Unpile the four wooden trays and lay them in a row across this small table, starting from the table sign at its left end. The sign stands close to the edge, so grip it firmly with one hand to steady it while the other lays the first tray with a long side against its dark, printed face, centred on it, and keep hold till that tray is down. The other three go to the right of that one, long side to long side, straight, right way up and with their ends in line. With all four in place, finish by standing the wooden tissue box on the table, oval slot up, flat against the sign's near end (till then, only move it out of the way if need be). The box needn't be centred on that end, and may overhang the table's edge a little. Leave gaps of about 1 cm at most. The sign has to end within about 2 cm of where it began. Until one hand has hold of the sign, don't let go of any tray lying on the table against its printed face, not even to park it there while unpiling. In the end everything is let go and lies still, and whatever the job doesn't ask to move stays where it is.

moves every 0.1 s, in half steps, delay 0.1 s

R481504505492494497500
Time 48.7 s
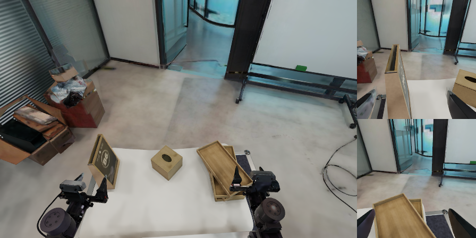C546 R569655338500503600600505500088 L425656331515503599599496485088

R462510511488490493500
R434510520478482486494
R414508527472478481494
R396510534466472479492
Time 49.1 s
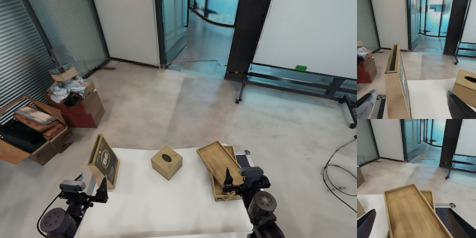C546 R558660340488518598599499512085 L425656331515503599599496485088

R389514536464470478495
R385518536463470479493
R383522534461468478495
R383526534457468477492
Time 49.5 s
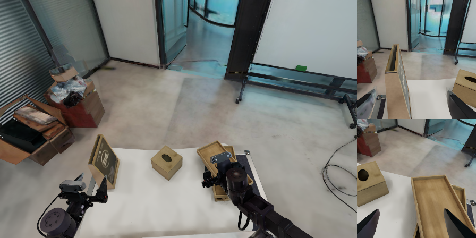C546 R535664346472545585593491535076 L425656331515503599599496485088

R380530532455466476494
R381532528455464476492
R383534524455464476495
R387532522455464476493
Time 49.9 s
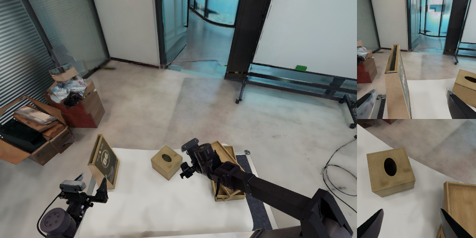C546 R511669354464571561581492557066 L425656331515503599599496485088

R391532520455464476495
R416528511462470481495
R439524504469476484500
R466514499480486487500
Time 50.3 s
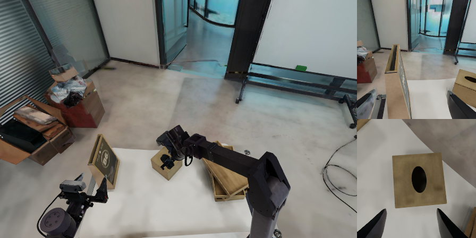C546 R491675359464587534567499574059 L425656331515503599599496485088

R480508497486490492500
R495502494492496497500
R501500496
R502500497
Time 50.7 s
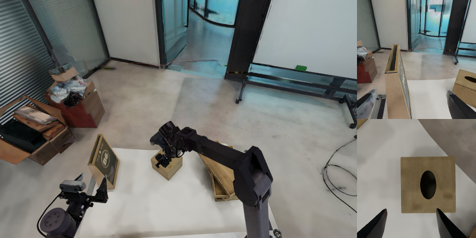C546 R486676360466591525563502577058 L425656331515503599599496485088

R502500497
R502498497
R502498497
hold
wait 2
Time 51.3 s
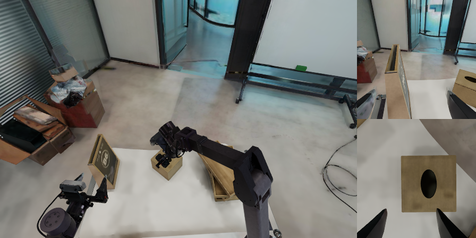C546 R487676359467591525563502577058 L425656331515503599599496485088

hold
R492520501500498500500
R483542502
R474566508
R470576513501496498500
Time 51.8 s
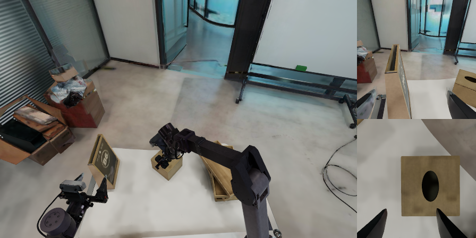C546 R485681359467591524563502578058 L425656331515503599599496485088

R473564515
R479550514
R483538515
R485536513
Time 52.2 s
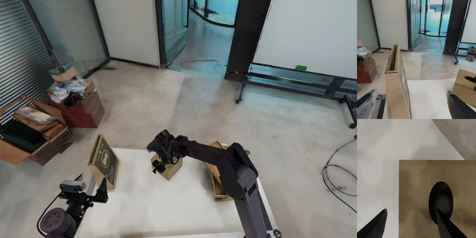C546 R481692361467591523562502579058 L425656331515503599599496485088

R486530512
R486526512
R490516510502500501460
R495508506502500501460
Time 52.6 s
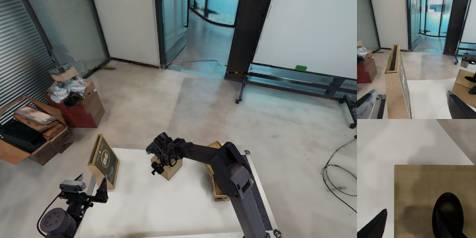C546 R479698363467591523562502579051 L425656331515503599599496485088

R496502505502500501460
R498504503502500501460
R496504502502500501460
R496502502502500501460
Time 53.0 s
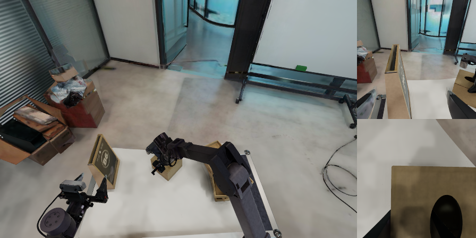C546 R479698363467591524562502579041 L425656331515503599599496485088

R499502502
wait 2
R499480494
R500458487
R502450451498508499490
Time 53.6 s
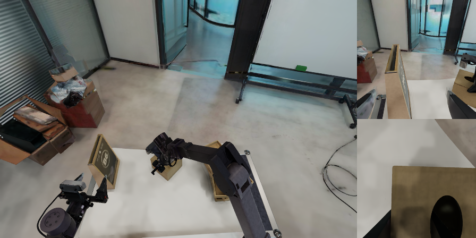C546 R479698363467591523561502579041 L425656331515503599599496485088

R500448424502516501490
R502464408503538500490
R505478408503560500490
R509484416504574501490
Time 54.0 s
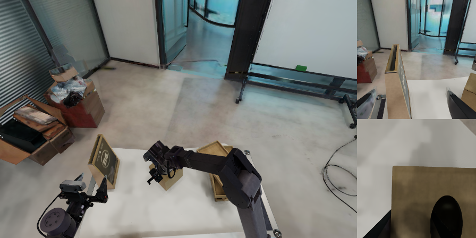C546 R479692347471592526571503570040 L425656331515503599599496485088

R509486419506576502490
R515492418507578500490
R517496415506578499490
R520500415506564499490
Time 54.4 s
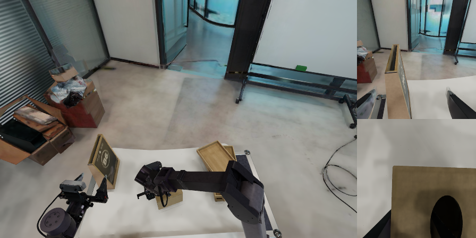C546 R479692329485592536594502533040 L425656331515503599599496485088

R519504416507550498490
R518512441508530496490
R517516461506516495490
R516506489508508496490
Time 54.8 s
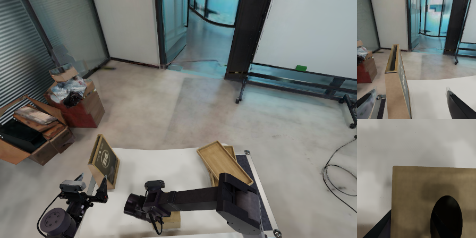C546 R480695312494592538599502510040 L425656331515503599599496485088

R513496510510504497490
R508490516510502497490
R508488513508502496490
R509488512508502496490
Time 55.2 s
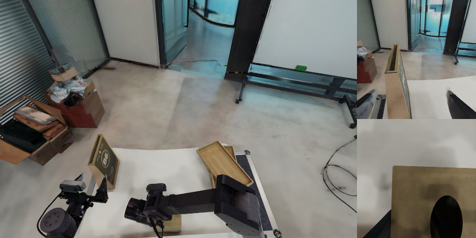C546 R481697311495592538600502507040 L425656331515503599599496485088

R509488512508502496490
R506492509507502498490
R504492505
R500494503
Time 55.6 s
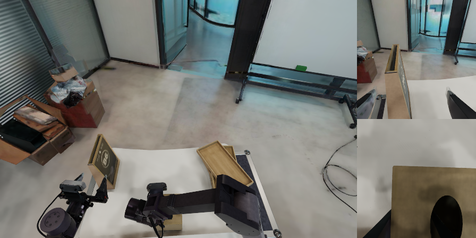C546 R482696312497591541600500506040 L425656331515503599599496485088

R502496501
hold
hold
hold
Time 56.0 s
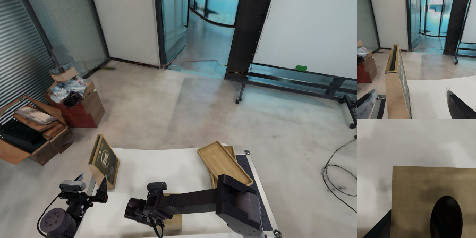C546 R482695313497591542600500506040 L425656331515503599599496485088

R500508497500494500490
R500516493500490500490
R498518493500492500490
R495514496
R496510499
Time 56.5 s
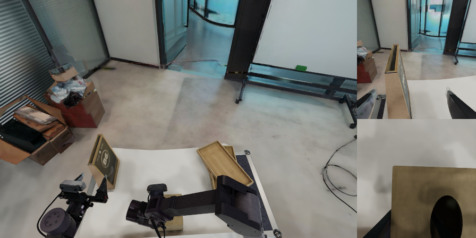C546 R482697312496591542600500509040 L425656331515503599599496485088

R498508499
R501508498
R501508498
R501508498
R500506500
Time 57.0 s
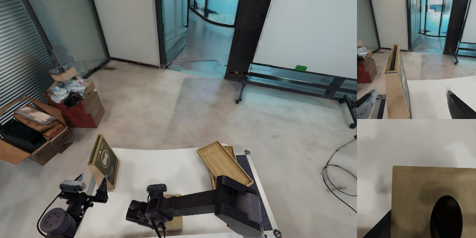C546 R482697312495591542600501510040 L425656331515503599599496485088

R500504500
hold
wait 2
R500502500498500499514
R500502500498500499514
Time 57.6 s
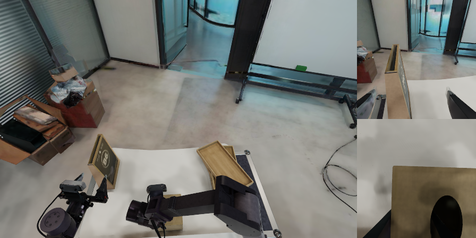C546 R482698312495591542599500510041 L425656331515503599599496485088

R501502498498500499512
hold
hold
R500500497
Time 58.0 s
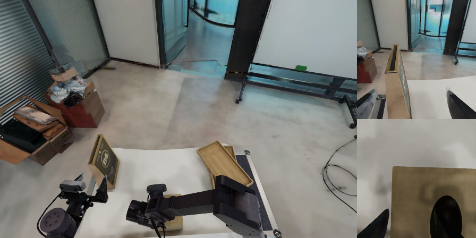C546 R482698312496591542599500510053 L425656331515503599599496485088

R500486490
R501474483
R500462480
R500454480
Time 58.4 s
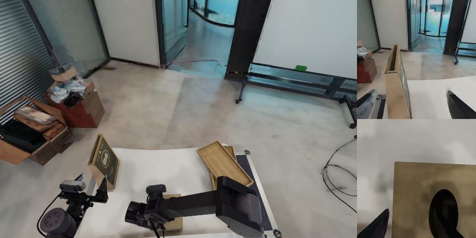C546 R482695310496591542599499511053 L425656331515503599599496485088

R505456481
R505458481
R503474490
R502488497
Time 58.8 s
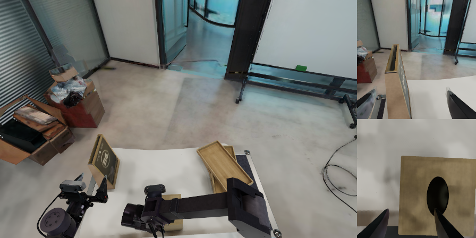C546 R482688306496591541599499511053 L425656331515503599599496485088

R504496501
R502496501
hold
hold
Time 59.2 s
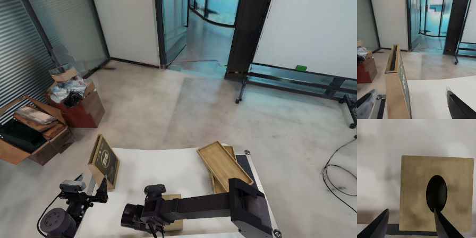C546 R482687306496591541599500511053 L425656331515503599599496485088

hold
R517496511502498501500 L484510518489490502500
R534492518502496501500 L468518536475480503500
R557486534502492501500 L458514551471474505490
R575482547502488501500 L461508558472474507490
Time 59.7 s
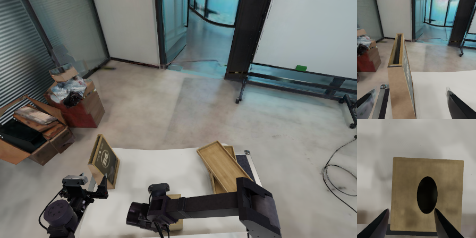C546 R487686308495591542599500512053 L422661336508517598600495493086

R593478556502484501495 L472510564476484505490
R598478557502482501495 L481510568478492503494
R599478558502480501494 L490508563480498500493
R599480558500478503500 L494506554483500499500
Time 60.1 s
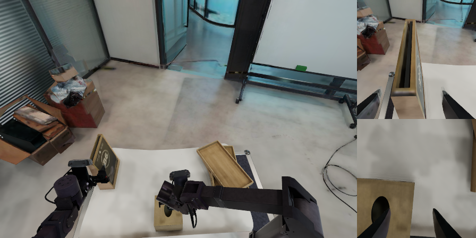C546 R507681320492590544599500517049 L417666348499536593600497502074

R599478558500476503495 L498502529490500500500
R596478558502476501500 L498500509
R596478558502476501495
R596480558500474503500
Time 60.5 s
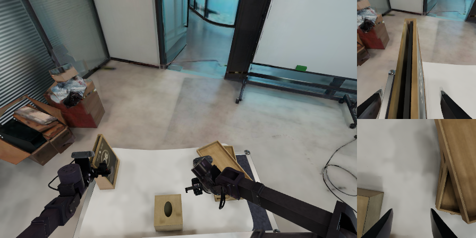C546 R529676332488589544597501525043 L417667353499542591600497502071

R595478560500474503500
R592476560503472502500
R594472561505472504495
R594474561505472504495
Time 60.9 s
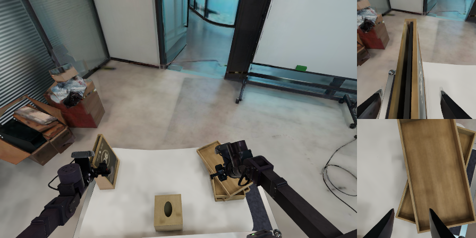C546 R551672344484589544595501532039 L417666353499542591600497502071

R586476558504472505494
R582476557504474505500
R557482544504478505500
R534486531504482505500
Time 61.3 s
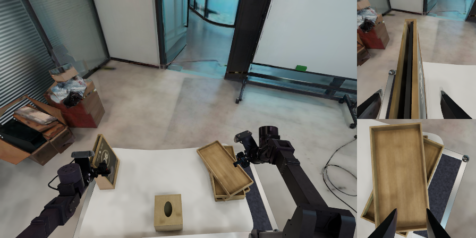C546 R571668355480588543591501541033 L417666353499542591600497502071

R515490519504486505500
R505492516505488506500
R499494512504492505500
R491496508502494507500
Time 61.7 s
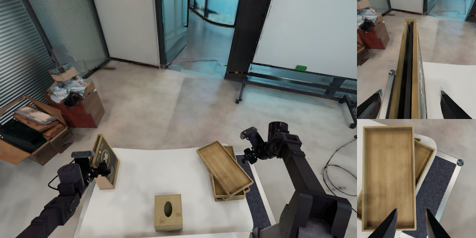C546 R576666358478588542589500546033 L417666353499542591600497502071

R488496506502496507500
R488496506502496507500
R490496507502496507500
R490496507504496505500
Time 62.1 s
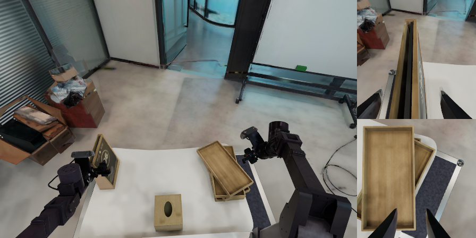C546 R576666358477588542588501547033 L417666353499542591600497502071

R492498504502496504500
R495498504
hold
hold
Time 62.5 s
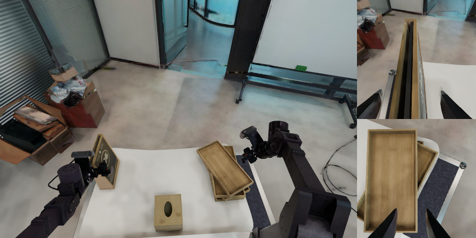C546 R575666358474587542588503548033 L417666353499542591600497502071

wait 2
R498522509
R493546515
R490580523
R487598530
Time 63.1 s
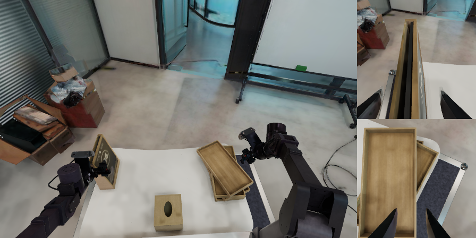C546 R574672360474587542587503549033 L417666353499542591600497502071

R488596539
R487586543
R491562536 L500500500500500500460
R493544525 L500500500500500500460
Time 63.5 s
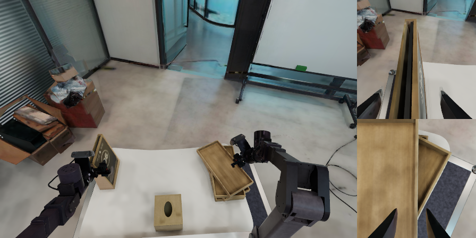C546 R570689366473587541587504549033 L417666353499542591600497502064

R497530518 L500500500500500500460
R500528513 L500500500500500500463
R504518505500502497468 L500500500500500500471
R504510501500502497468 L500500500500500500471
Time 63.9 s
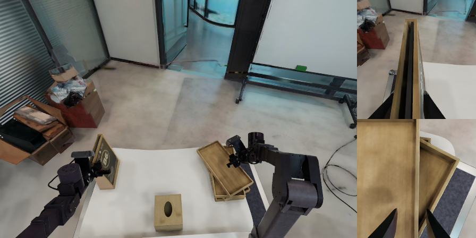C546 R568695370473587542587503550026 L416666353499542591600497503030

R504504498500502497482 L500500500500500500471
R504506495
R504506495
R504506495
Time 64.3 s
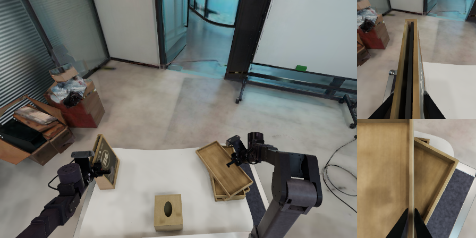C546 R568695371473586543587502550005 L416666353499542591600497503030

R502504494
R504504495
R504504495
R504504495
R501504496
R501504496
R501504496
R501504496
R501504496
R500476497
R496450499
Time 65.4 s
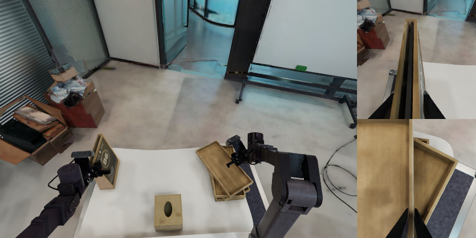C546 R568695370474587543587502549005 L416666353499542591600497503030

R473444515499514502496
R450444540506528505496
R423462542510544507496
R412474533510558507496
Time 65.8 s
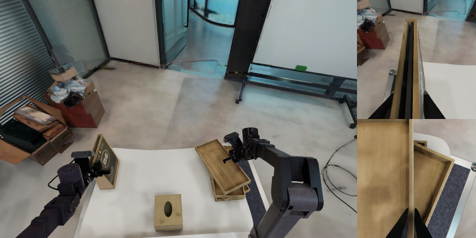C546 R564690371483590541592500538005 L416666353499542591600497503030

R399482527512556507496
R393484519512548507496
R378488512511530508496
R367488510510516510496
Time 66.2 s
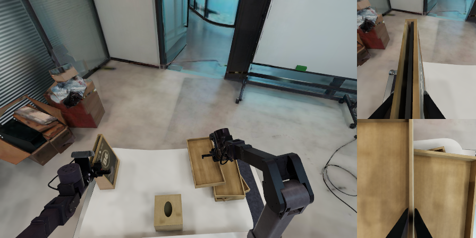C546 R546691372497589545599497511005 L416666353499542591600497503030

R361488505510508510496
R359488501508506509496
R360488499507506508496
R358490498507506508496
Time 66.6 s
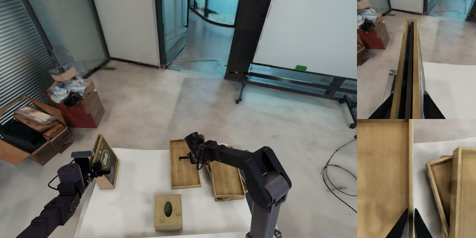C546 R520692369499589546600497508005 L416666353499542591600497503030

R361494495507504508496
R361496495507504508496
R361500495507506508496
R361502495507506508496
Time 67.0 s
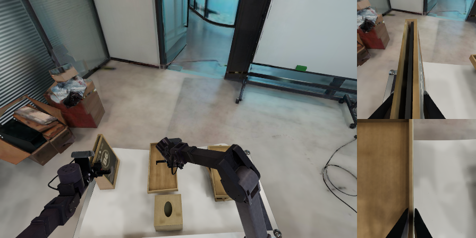C546 R495695366499589546600497508005 L416666353499542591600497503030

R365514493506506509496
R369522494506504509496
R391528498505504506496
R412528501505504506496
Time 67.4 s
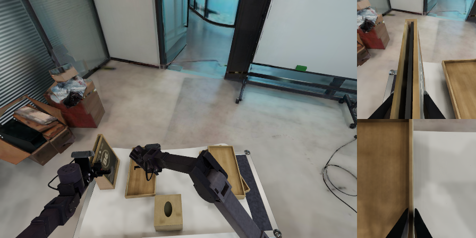C546 R470703363499588547600497508005 L416666353499542591600497503030

R444516508505504506496
R464504511507504508496
R472496511507504508496
R470498510504502508496
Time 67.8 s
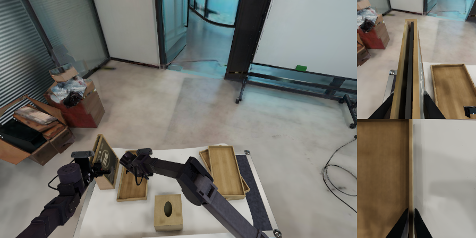C546 R462709362500588548600497506005 L416666353499542591600497503030

R471498505502500507496
R476500502
R482500501
R484502501
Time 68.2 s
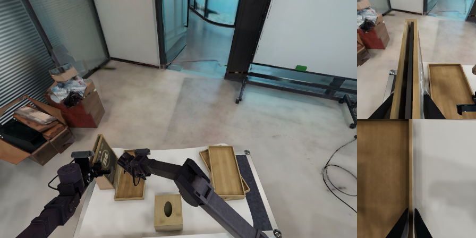C546 R459710363499587549600498505005 L416666353499542591600497503030

R487500500
R490498500
R492498501
R492498501
R490496500
R492496501
R492498501
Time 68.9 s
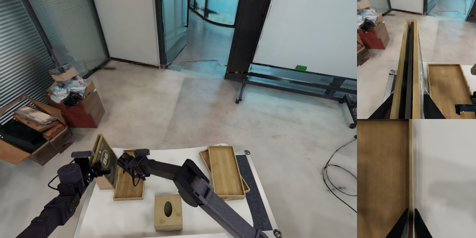C546 R458711363499587549600499505005 L416666353499542591600497503030

R493498500
R493498500
R494498501
R496498499
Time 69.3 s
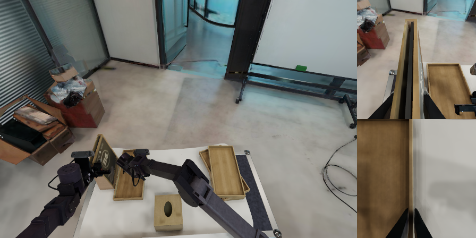C546 R458711363498587549600499505005 L416666353499542591600497503030

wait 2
R492492501
R488486503500496500496
R492494501
R497502500
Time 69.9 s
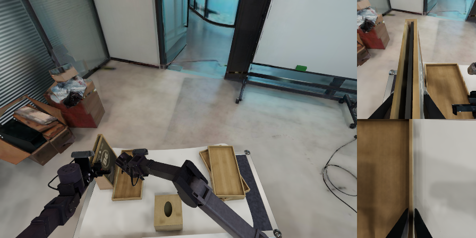C546 R456710363497587549600500507005 L416666353499542591600497503030

hold
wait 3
R500500503500500500518
R502500501500500500518
R502470501500500500513
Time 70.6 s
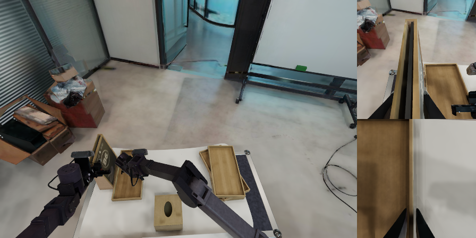C546 R456711363497587549600500507014 L416666353499542591600497503030

R502442501
R518418499
R535410497
R575430494 L500500500501500498529
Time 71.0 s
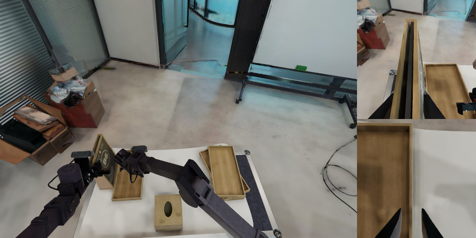C546 R457702363496587549600500508022 L416666353499542591600497503030

R607456491497502500500 L501500498501500498529
R620466491 L501500498500500500524
R622462498499504504500 L500502497500500500505
R622462495 L501496483
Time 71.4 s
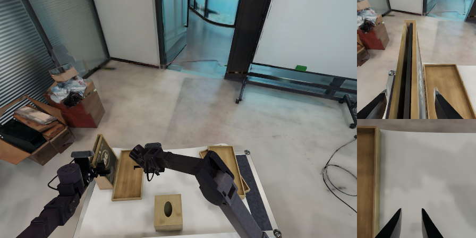C546 R478694360498588547600499507022 L417666353499541591600497502057

R623466493500502503500 L501488468
R621468489499502502500 L504482452
R624468489 L505484441
R625470487499502502505 L504484435
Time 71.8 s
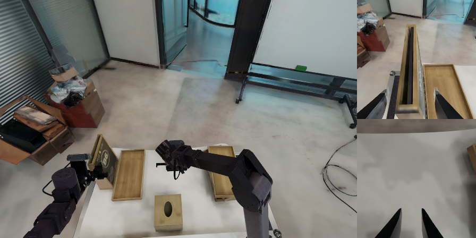C546 R502687358498589546600500505022 L417661347499539592600497502058

R625472487496500502505 L504488432493500500500
R625472487 L502492444493500500500
R626472486497500500500 L501492458
R628474484 L500498477
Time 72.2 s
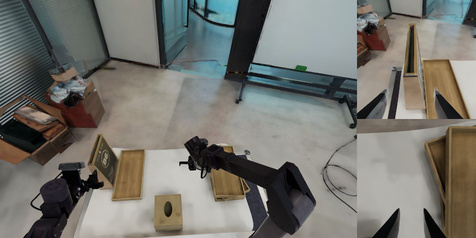C546 R527681356497589545600502503026 L417657336500539592600497502058

R625476482496498499500 L500502490
R626478480494498498500 L501504498
R624478479493498500500
R617480478493496500500
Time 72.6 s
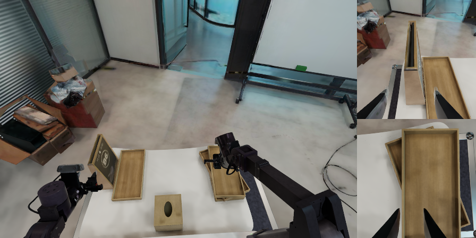C546 R552676354498589545600502500026 L418657334500541591600497502058

R609482480494496501500
R576488483494496501500
R547490488
R526492492499494502505
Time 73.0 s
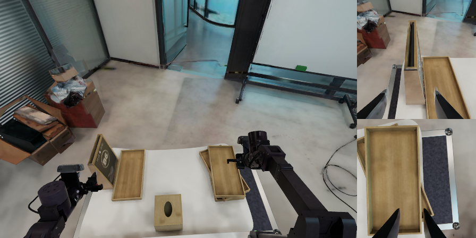C546 R572673352500591542600501499026 L418657334500541591600497502058

R518494493499496502505
R510496497
hold
hold
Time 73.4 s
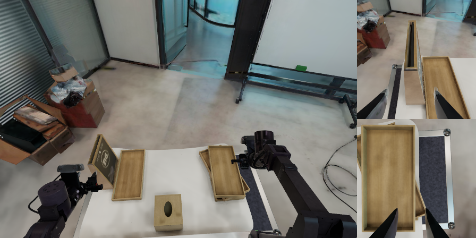C546 R575672351499591542600501502031 L418657334500541591600497502058

hold
hold
hold
hold
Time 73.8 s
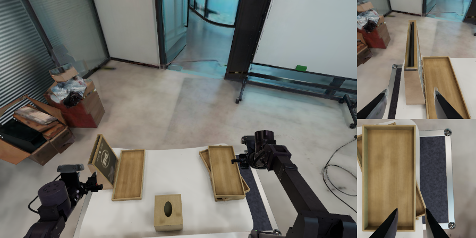C546 R574672351498591542600501502031 L418657334499541591600497502058

hold
R500522507
R500544513
R499576524
R499594534
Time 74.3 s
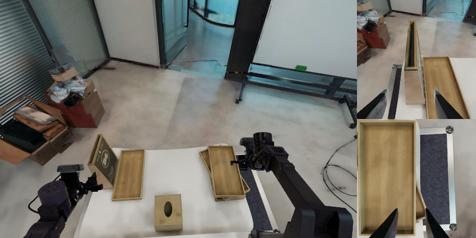C546 R575678352498592540600502502031 L418657334499541591600497502058

R500592540
R502582544506500499500
R501558538506500499500
R501540528
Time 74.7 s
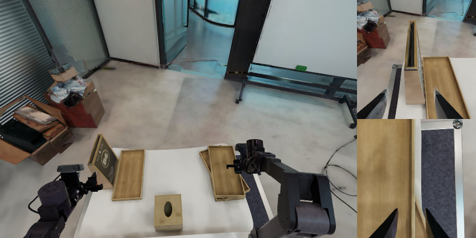C546 R575695358497592539600502502031 L418657334499541591600497502058

R501528518
R502524514
R501514508503502500469
R500506503503502500469
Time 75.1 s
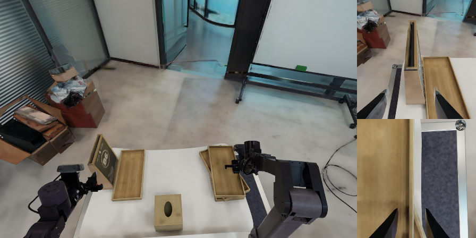C546 R575701361497591541600502502024 L418657334499541591600497502058

R500502500501502498483
hold
hold
hold
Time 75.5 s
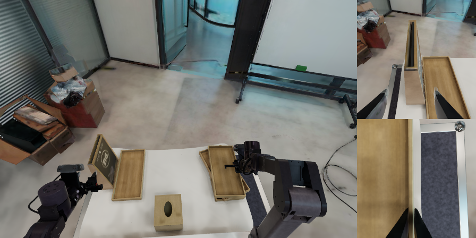C546 R575701362498591541600502501005 L418657334499541591600497502058

hold
R492482501
R485462503
R448458513
R417462527
R387476532503498502496
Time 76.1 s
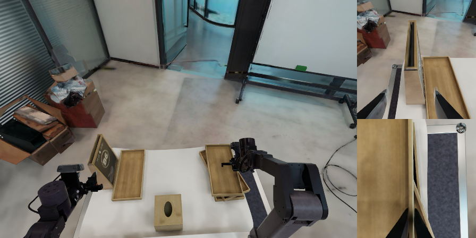C546 R568696363499592540600500502005 L418657334499541591600497502058

R379486534
R373492532502502501496
R371492530
R373492524503504502496
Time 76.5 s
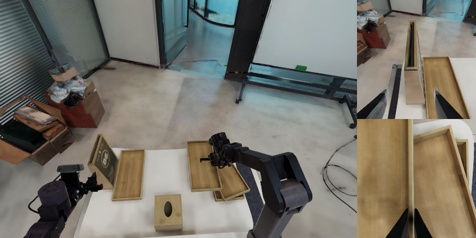C546 R544695368497592540600500506005 L418657334499541591600497502058

R374490517
R373492512503502502496
R372496506
R378514495
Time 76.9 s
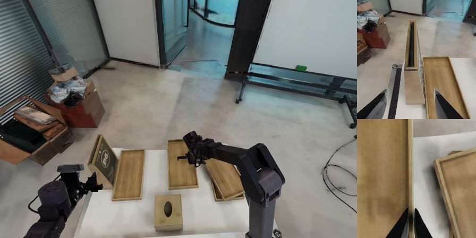C546 R518696370496592540600501508005 L418657334499541591600497502058

R381528488
R409540484
R431542485
R459528494504504501496
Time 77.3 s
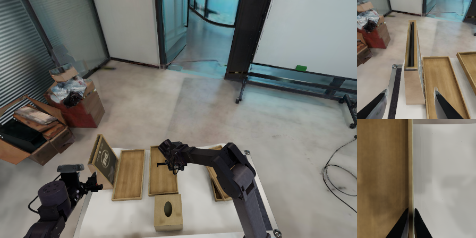C546 R496704364496592538600500509005 L418657334499541591600497502058

R478512506507504500496
R483500515509504502496
R481500515509504502496
R482502514506504502496
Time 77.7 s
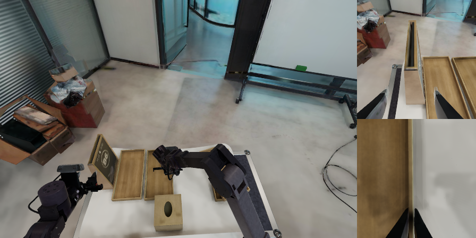C546 R493709363498592539600499508005 L418657334499541591600497502058

R483500509506502502496
R490502510
R494502508
R497500508
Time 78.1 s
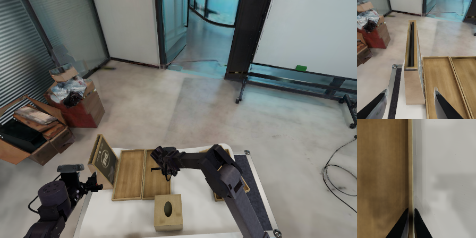C546 R490711364497591540600501507005 L418657334499541591600497502058

R499496504
R501496506
R501496506
R501496506
R501496506
R502496504
R502496504
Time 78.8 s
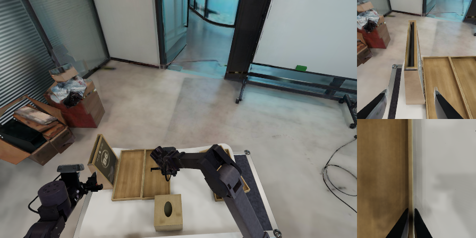C546 R490711364496591541600501507005 L418657334499541591600497502058

R502496504
R502496504
R502498504
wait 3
R506492502
R509484502
R513490500
R514496498
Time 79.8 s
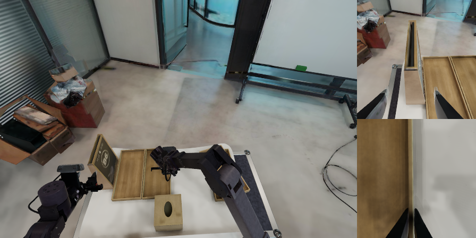C546 R491710365498591542600499506005 L418657334499541591600497502058

R505504496
R500506497
R497504498
R497502498
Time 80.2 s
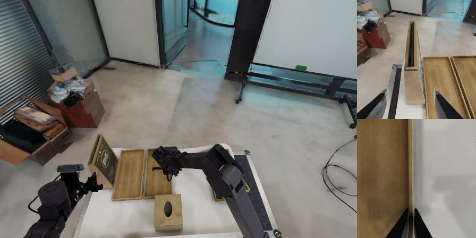C546 R492710365498591542600499506005 L418657334499541591600497502058

R498502496
R498502496
R498502496
R498502496
hold
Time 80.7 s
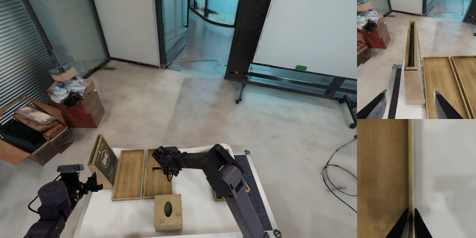C546 R492711365498591542600500506005 L418657334499541591600497502058

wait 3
R497492498
R494486498
R490490497
R486496499
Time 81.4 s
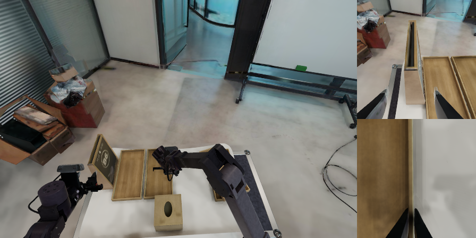C546 R493710365498591541600499507005 L418657334499541591600497502058

R486502502
R490508503
R493508502
R493504502
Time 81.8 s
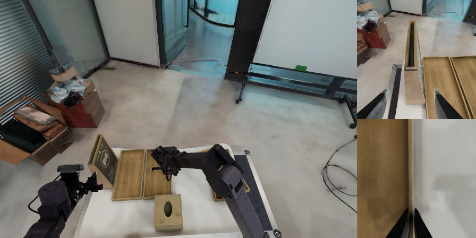C546 R491710365498591541600499507005 L418657334499541591600497502058

R494502501
R494502501
R494502501
R494502501
R494502501
hold
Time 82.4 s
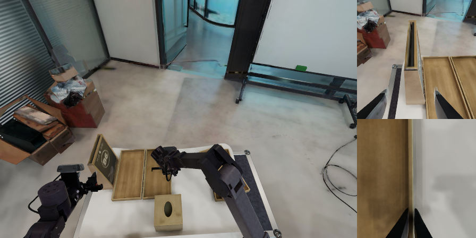C546 R491711365497591542600500507005 L418657334499541591600497502058

hold
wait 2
R500500500499502502518
R500500500499502502518
R501476498500500500513
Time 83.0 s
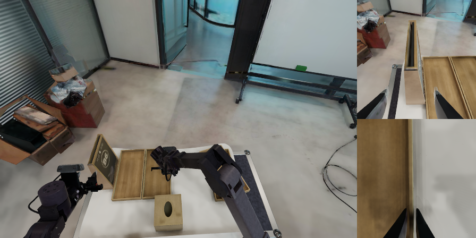C546 R490711365497591542600501506014 L418657334499541591600497502058

R502452497
R520436497
R538438496
R577448491497498498500
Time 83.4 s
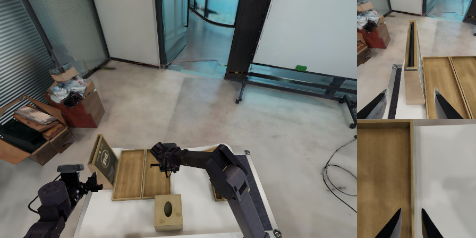C546 R491702365496590543600502506022 L418657334499541591600497502058

R607456488495496496500
R621458489497490498500
R618462490498484499500
R618468490500482500500
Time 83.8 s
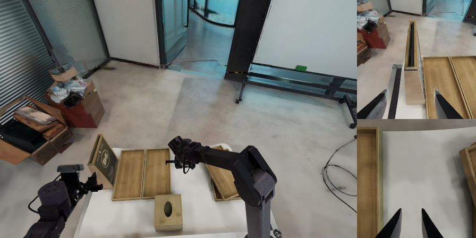C546 R511693363496591541600501508022 L418657334499541591600497502058

R618470490500480500500
R617472488498480499505
R617474488498480499505
R621476486498480499500
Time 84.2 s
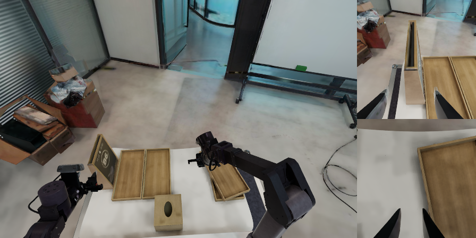C546 R534686362491591541599502517025 L418657334499541591600497502058

R619478482498478499500
R616478483498478499500
R616478480496478499500
R599482482496478499500
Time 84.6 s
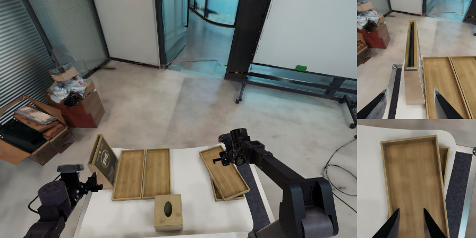C546 R559680361488590541597501525026 L418657334499541591600497502058

R582482485497480500500
R551486489499484502505
R527492491498486503505
R508500493498492503500
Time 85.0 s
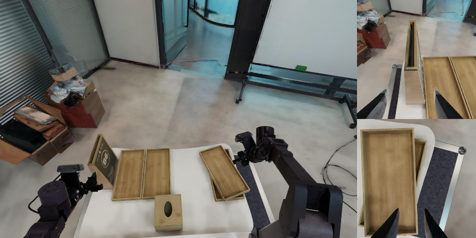C546 R574677359486591539594501533029 L418657334499541591600497502058

R499502494
R494504495
R494504495
R494504495
R494502495
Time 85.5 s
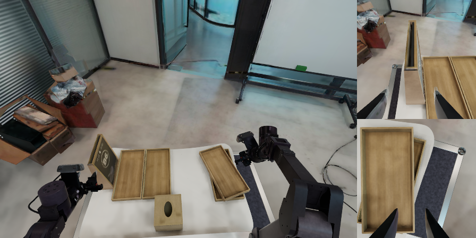C546 R575676359485591539594501534031 L418657334499541591600497502058

R496504495
R498502496
hold
hold
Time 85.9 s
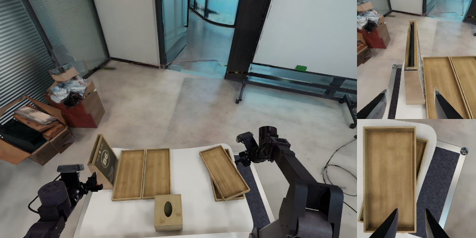C546 R575677359483591538594502535031 L418657334499541591600497502058

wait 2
R498524506
R496546509
R493576520
R493592532504498498500
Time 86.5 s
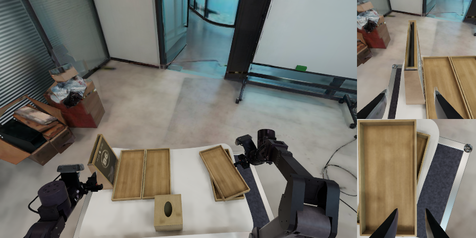C546 R574683359483591537594503535031 L418657334499541591600497502058

R493590540
R493580542507502498500
R497556538507504498500
R498540529504502498500
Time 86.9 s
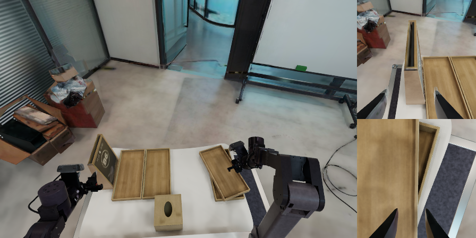C546 R572701364482591536593504537031 L418657334499541591600497502058

R499524524
R500520520
R501510516504502498469
R503502510504504498469
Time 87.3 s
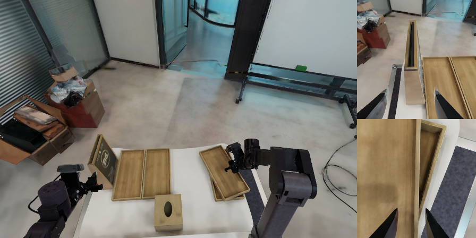C546 R571707366481591536593504537024 L418657334499541591600497502058

R502498507502502497483
R502498504
R502498504
R502498504
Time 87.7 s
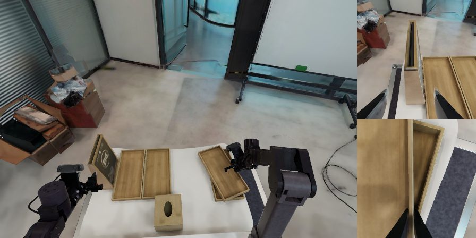C546 R571707367482591537593503537005 L418657334499541591600497502058

hold
hold
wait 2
R496478502
R489456504
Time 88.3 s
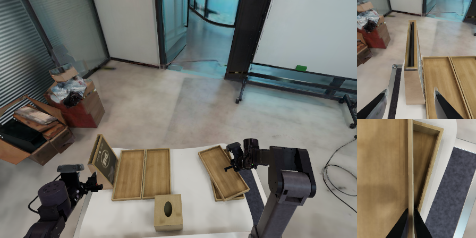C546 R571707367483591537593502537005 L418657334499541591600497502058

R456454515502516501496
R426466524503530502496
R393486522502544504496
R386494521503554502496
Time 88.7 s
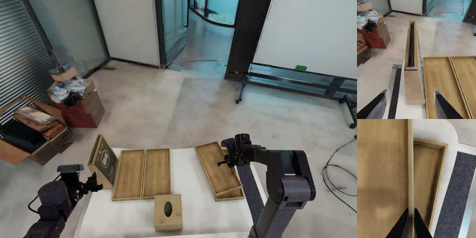C546 R562701370489592539597501526005 L418657334499541591600497502058

R381500508503540502496
R380502492503522502496
R397520480502510501496
R417534477503506500496
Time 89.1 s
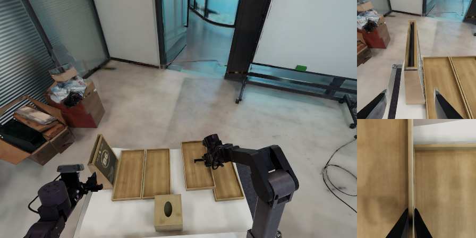C546 R538702369495592540600501509005 L418657334499541591600497502058

R449534484
R472524494504506501496
R486516505506506499496
R485512506506504499496
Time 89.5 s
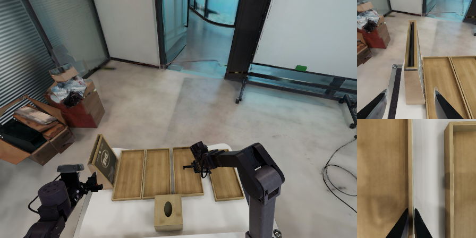C546 R528709365496592539600501507005 L418657334499541591600497502058

R485510506
R487506508
R493504510
R495506506
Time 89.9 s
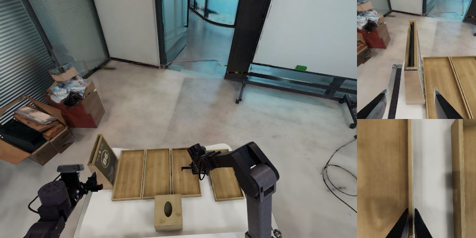C546 R526711365497592540600501506005 L418657334499541591600497502058

R498502506
R501500506
R502500504
hold
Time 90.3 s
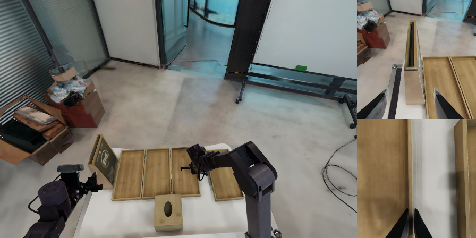C546 R525712366497591541600501505005 L418657334499541591600497502058

R503498502
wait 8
R502498501500500500518 L520506490497500500500
R502498501500500500518 L539510479492498501500
R498476499499498502513 L561522466483496499500
R495452496 L573528457478494499500
R512440491 L579532449478490499500
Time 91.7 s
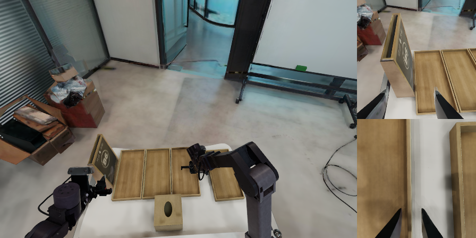C546 R526709367498591542600500505022 L429659330503547588600498498058

R531444483 L579532449478488499500
R565450471494498501500 L587534445477486500500
R591452463493496500500 L596534443477488497500
R604456459492494501500 L600536441475488496500
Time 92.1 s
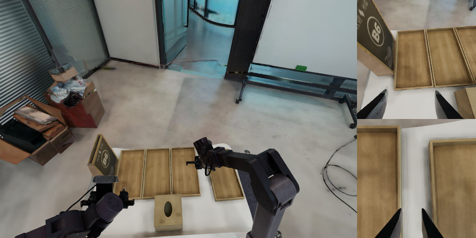C546 R534696365498590544600500505022 L449666320502561579600499498058

R604462459493492502500 L602534442475488496500
R605468457493490502506 L603534440477490497500
R605468457495490504506 L604536439474492498500
R596472460495490504506 L586532450477494500500
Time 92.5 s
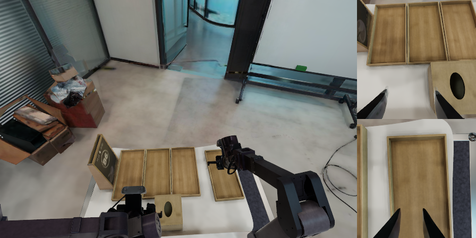C546 R557687359498590544600500505026 L472673308501573568600497502058

R585476461494488505500 L567526458480496500500
R559484469494488505500 L536516472488496503500
R535490477494490505500 L518510483493498502500
R507494488497492508500 L499504494
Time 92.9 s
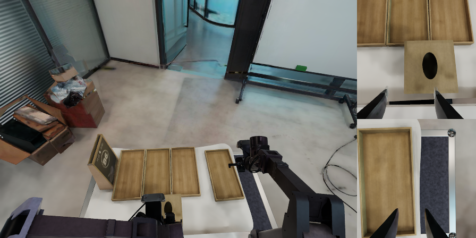C546 R575683354498591542600499506030 L485677302501580560600496504058

R492498494500494507500 L492502497
R488500496498496506500 L491502498
R488502496498496506500 L491502498
R490502497498496506500 L491500498
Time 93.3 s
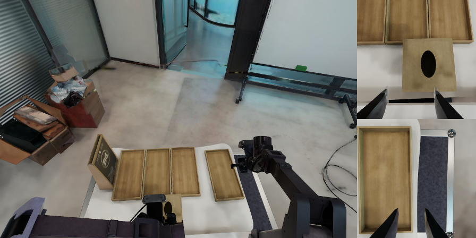C546 R576682353497591542600499508030 L486678301501581559600496504058

R490502497498496506500 L491502498
R491502498498498506500 L493502500
R494502498 L494500501
L496500499
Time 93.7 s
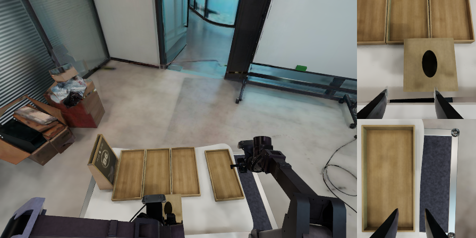C546 R575682353495591542599501510030 L485678301500581559600497504058

hold
hold
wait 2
R500522507
R499544514
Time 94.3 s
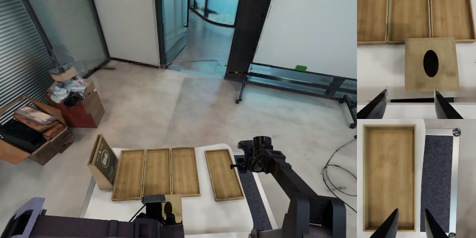C546 R574683353494591541599502510030 L485678301500581559600497504058

R497576523
R496594532
R498592539
R500580543505500496500
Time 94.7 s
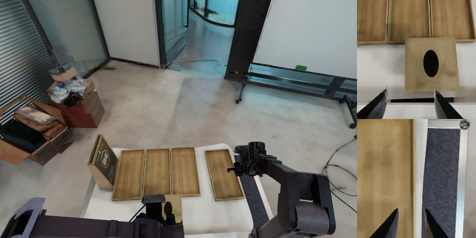C546 R574698356493592539599503510030 L485678301500581559600497504058

R502556537505500496500
R502540527
R501526521
R501522518
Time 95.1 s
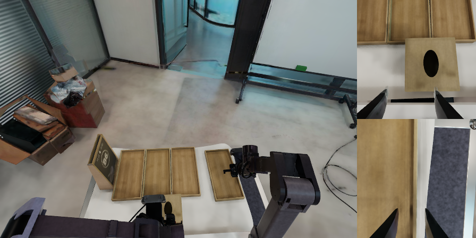C546 R573709362493592540599503511030 L485678301500581559600497504058

R502512511504502498470
R502504507504502498470
R503500502501500498484
hold
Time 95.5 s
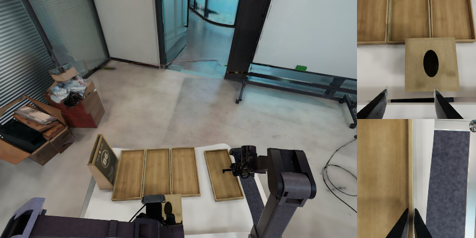C546 R573711364494591541599502511005 L485678301500581559600497504058

hold
hold
R492484501
R484468505
R461470518500504500496
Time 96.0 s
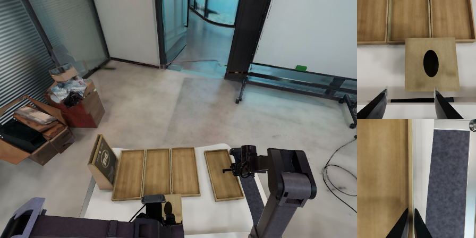C546 R573710363494591540599502511005 L485678301500581559600497504058

R439480534504508501496
R447492530503510502496
R467498520502510501496
R483504512503508500496
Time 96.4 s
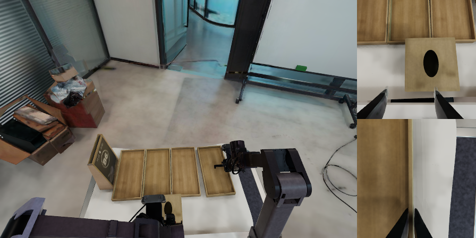C546 R563708367495591540600502509005 L485678301500581559600497504058

R486508509
R487508508
R490506507
R491506508
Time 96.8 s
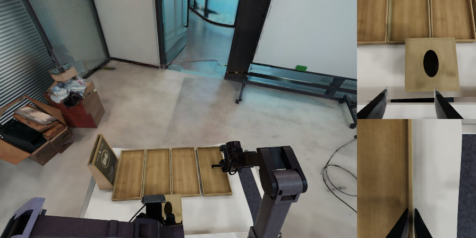C546 R562710367497592540600501506005 L485678301500581559600497504058

R494504508
R496502505
hold
hold
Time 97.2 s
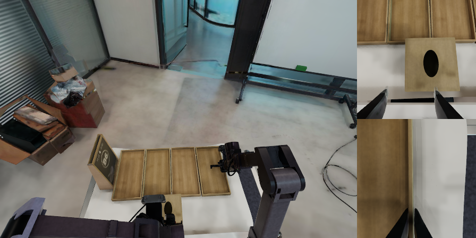C546 R560711368496591541600502506005 L485678301500581559600497504058

hold
R500498503500500500518 L499522514
R500498503500500500518 L499542527
R499476502500500500513 L503560542
R500456500 L506568548
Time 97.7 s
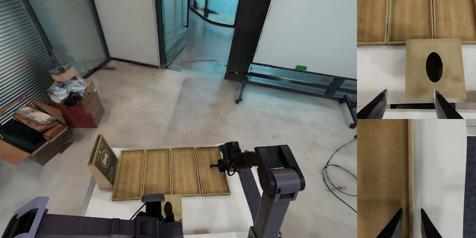C546 R560711368496591541600502506021 L484683304498581559600498506058

R502422494 L509560542
R505404486 L510550533
R510408467 L509540524
R515420451 L507536520
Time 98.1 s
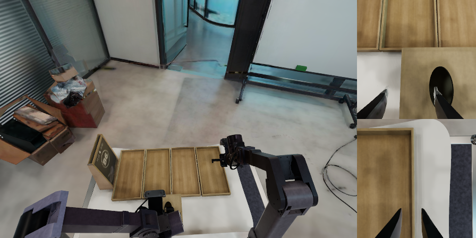C546 R560696368496590543600502506021 L483693312498580560600498506058

R514446452 L507530518
R513466460 L507530518
R507486475 L506520509496502499460
R502496487 L506510502496502499460
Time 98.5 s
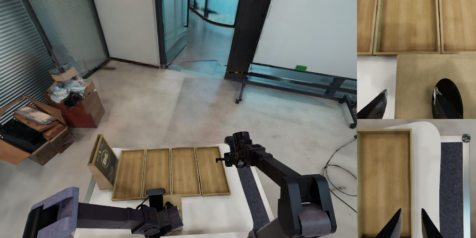C546 R562685361496591542600502505021 L483698315498580560600498506051

R501500496 L504506498497502500460
L504506498497502500461
L504504498497502500461
L504504498497502500461
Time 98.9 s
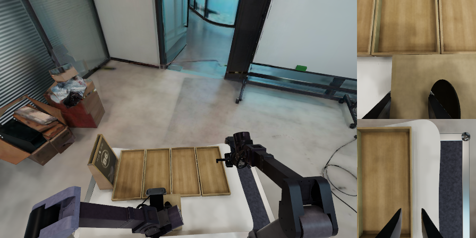C546 R562685360496591542600502506021 L484699316499580560600498506040

L502504497
L502504497
L502504497
L500504497
L500504497
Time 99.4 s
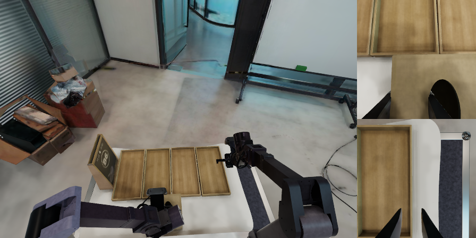C546 R563685360496591541600502506021 L484699316499580560600498505040

L500504497
L495480496
L490454497
L450440502
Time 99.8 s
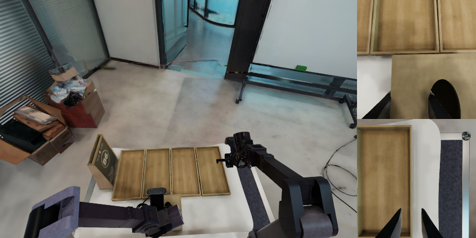C546 R563685360496591541600502506021 L483698314499582557600499504040

L418434518508496496490
L387452522510496500490
L376468521510498500490
L371474520508500499490
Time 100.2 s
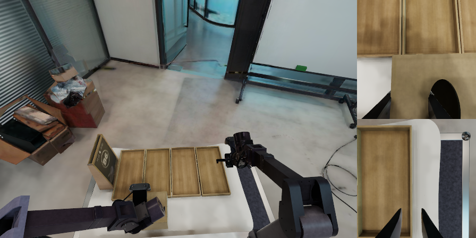C546 R563685360496591541600502506021 L466690315499583556600498505040

L373474522508500499490
L375476523509500502490
L374478520508502503490
L385480518508504503490
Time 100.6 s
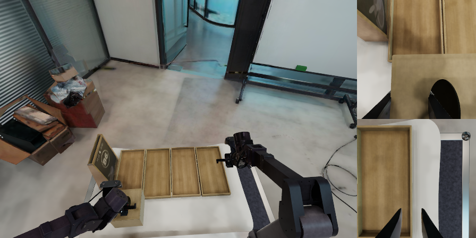C546 R563685360496591541600502506021 L441688317500583556600496507040

L397480517508506503490
L404480517506508502490
L407478517506508502490
L403488522508510503490
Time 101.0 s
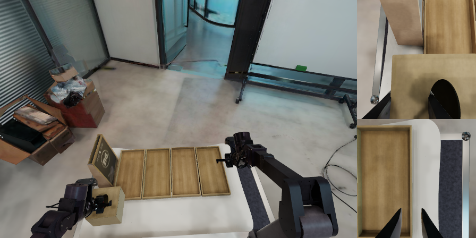C546 R563685360496591541600502506021 L419687318499583555600495509040

L397494530510510503490
L418516538514510505490
L442532546514510508490
L469528541512506507490
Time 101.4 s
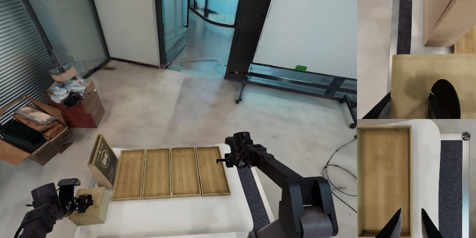C546 R563685360496591541600502506021 L403693320502584554600493507040

L482514534512502507490
L489496527512500504490
L490490520510498503490
L492486517509498502490
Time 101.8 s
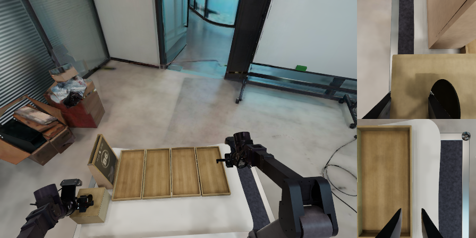C546 R563685360496591541600502506021 L401698322502583555600495504040

L493486515508498503490
L493486515508500503490
L492486514508498503490
L493488512506498502490
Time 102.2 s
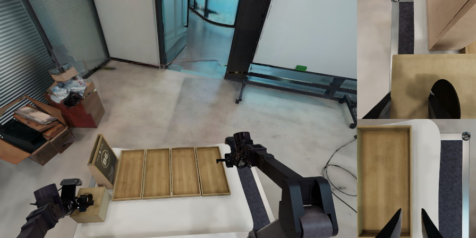C546 R563685360496591541600502506021 L401697323502583556600495504040

L496490509
L498494506
hold
hold
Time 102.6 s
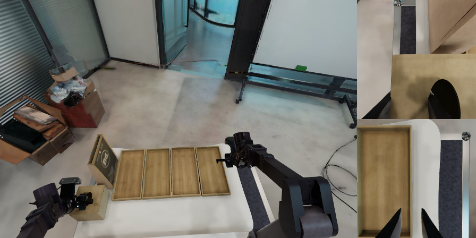C546 R563685360496591541600502506021 L400696324501582558600496505040

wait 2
L504504508
L509510514
L506512515
L503514512
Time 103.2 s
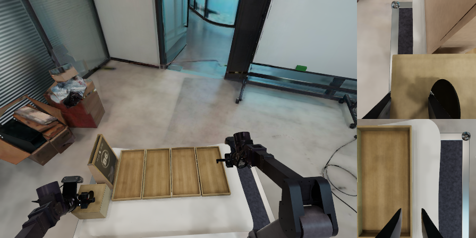C546 R563685360496591541600502506021 L402697327502581559600495504040

L502516507
L500514503
L498510499
L498506496
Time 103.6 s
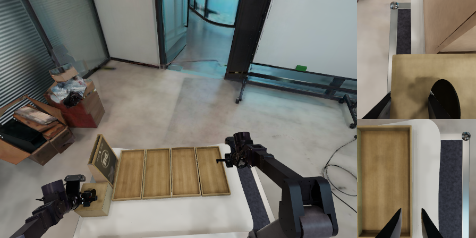C546 R563685360496591541600502506021 L402698329502581559600495504040

L498506496
L498506496
L498506496
L498504496
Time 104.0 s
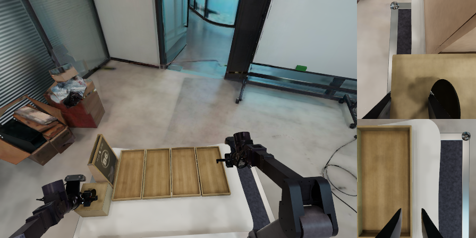C546 R563685360496591541600502506021 L402699329501581559600495504040

L499504494
L499504494
L501504496
L501504496
L498504496
L498504496
L501504496
L502504497
L501504498
L500502497498500499515
L500502497498500499515
L502502497498500499513
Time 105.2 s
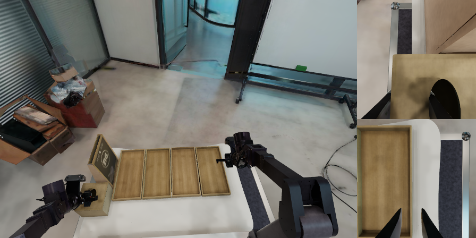C546 R563685360496591541600502506021 L402699329501581559600496504046

hold
hold
hold
L500486493
L501474483
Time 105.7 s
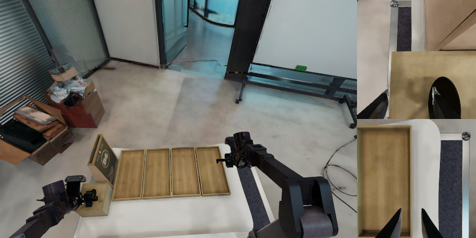C546 R563685360496591541600502506021 L402699328501581558600496505054

L503466477
L505464474
L507456468
L508450463
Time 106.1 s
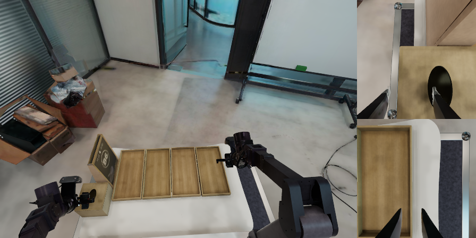C546 R563685360496591541600502506021 L402692324500581559600496506054

L508458466
L509466472
L508482483
L506492495
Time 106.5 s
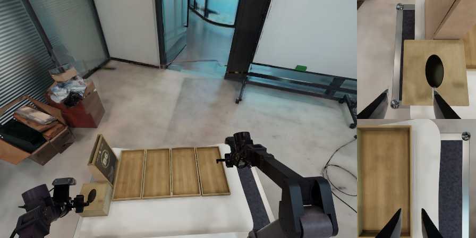C546 R563685360496591541600502506021 L402684318500581559600496506054

L504498501
L503498502
L502496504
L502496504
hold
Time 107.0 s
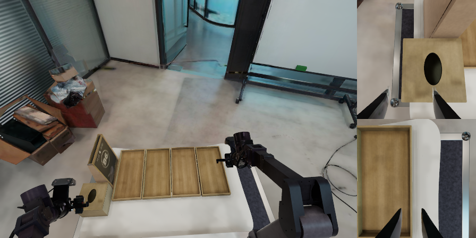C546 R563685360496591541600502506021 L403684318501581558600495506054

hold
hold
hold
hold
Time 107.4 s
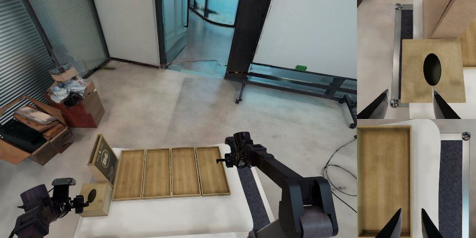C546 R563685360496591541600502506021 L403684318501581558600495505054

hold
hold
hold
hold
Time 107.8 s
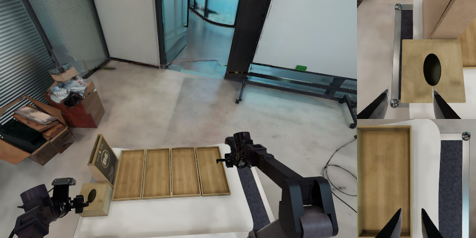C546 R563685360496591541600502506021 L403684318501581558600495505054

hold
hold
hold
hold
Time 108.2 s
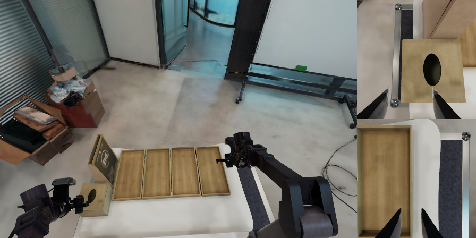C546 R563685360496591541600502506021 L403684318501581558600495505054

hold
hold
hold
hold
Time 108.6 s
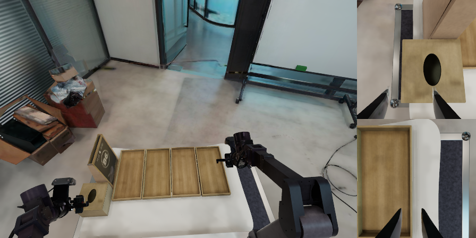C546 R563685360496591541600502506021 L403684318501581558600495505054

done
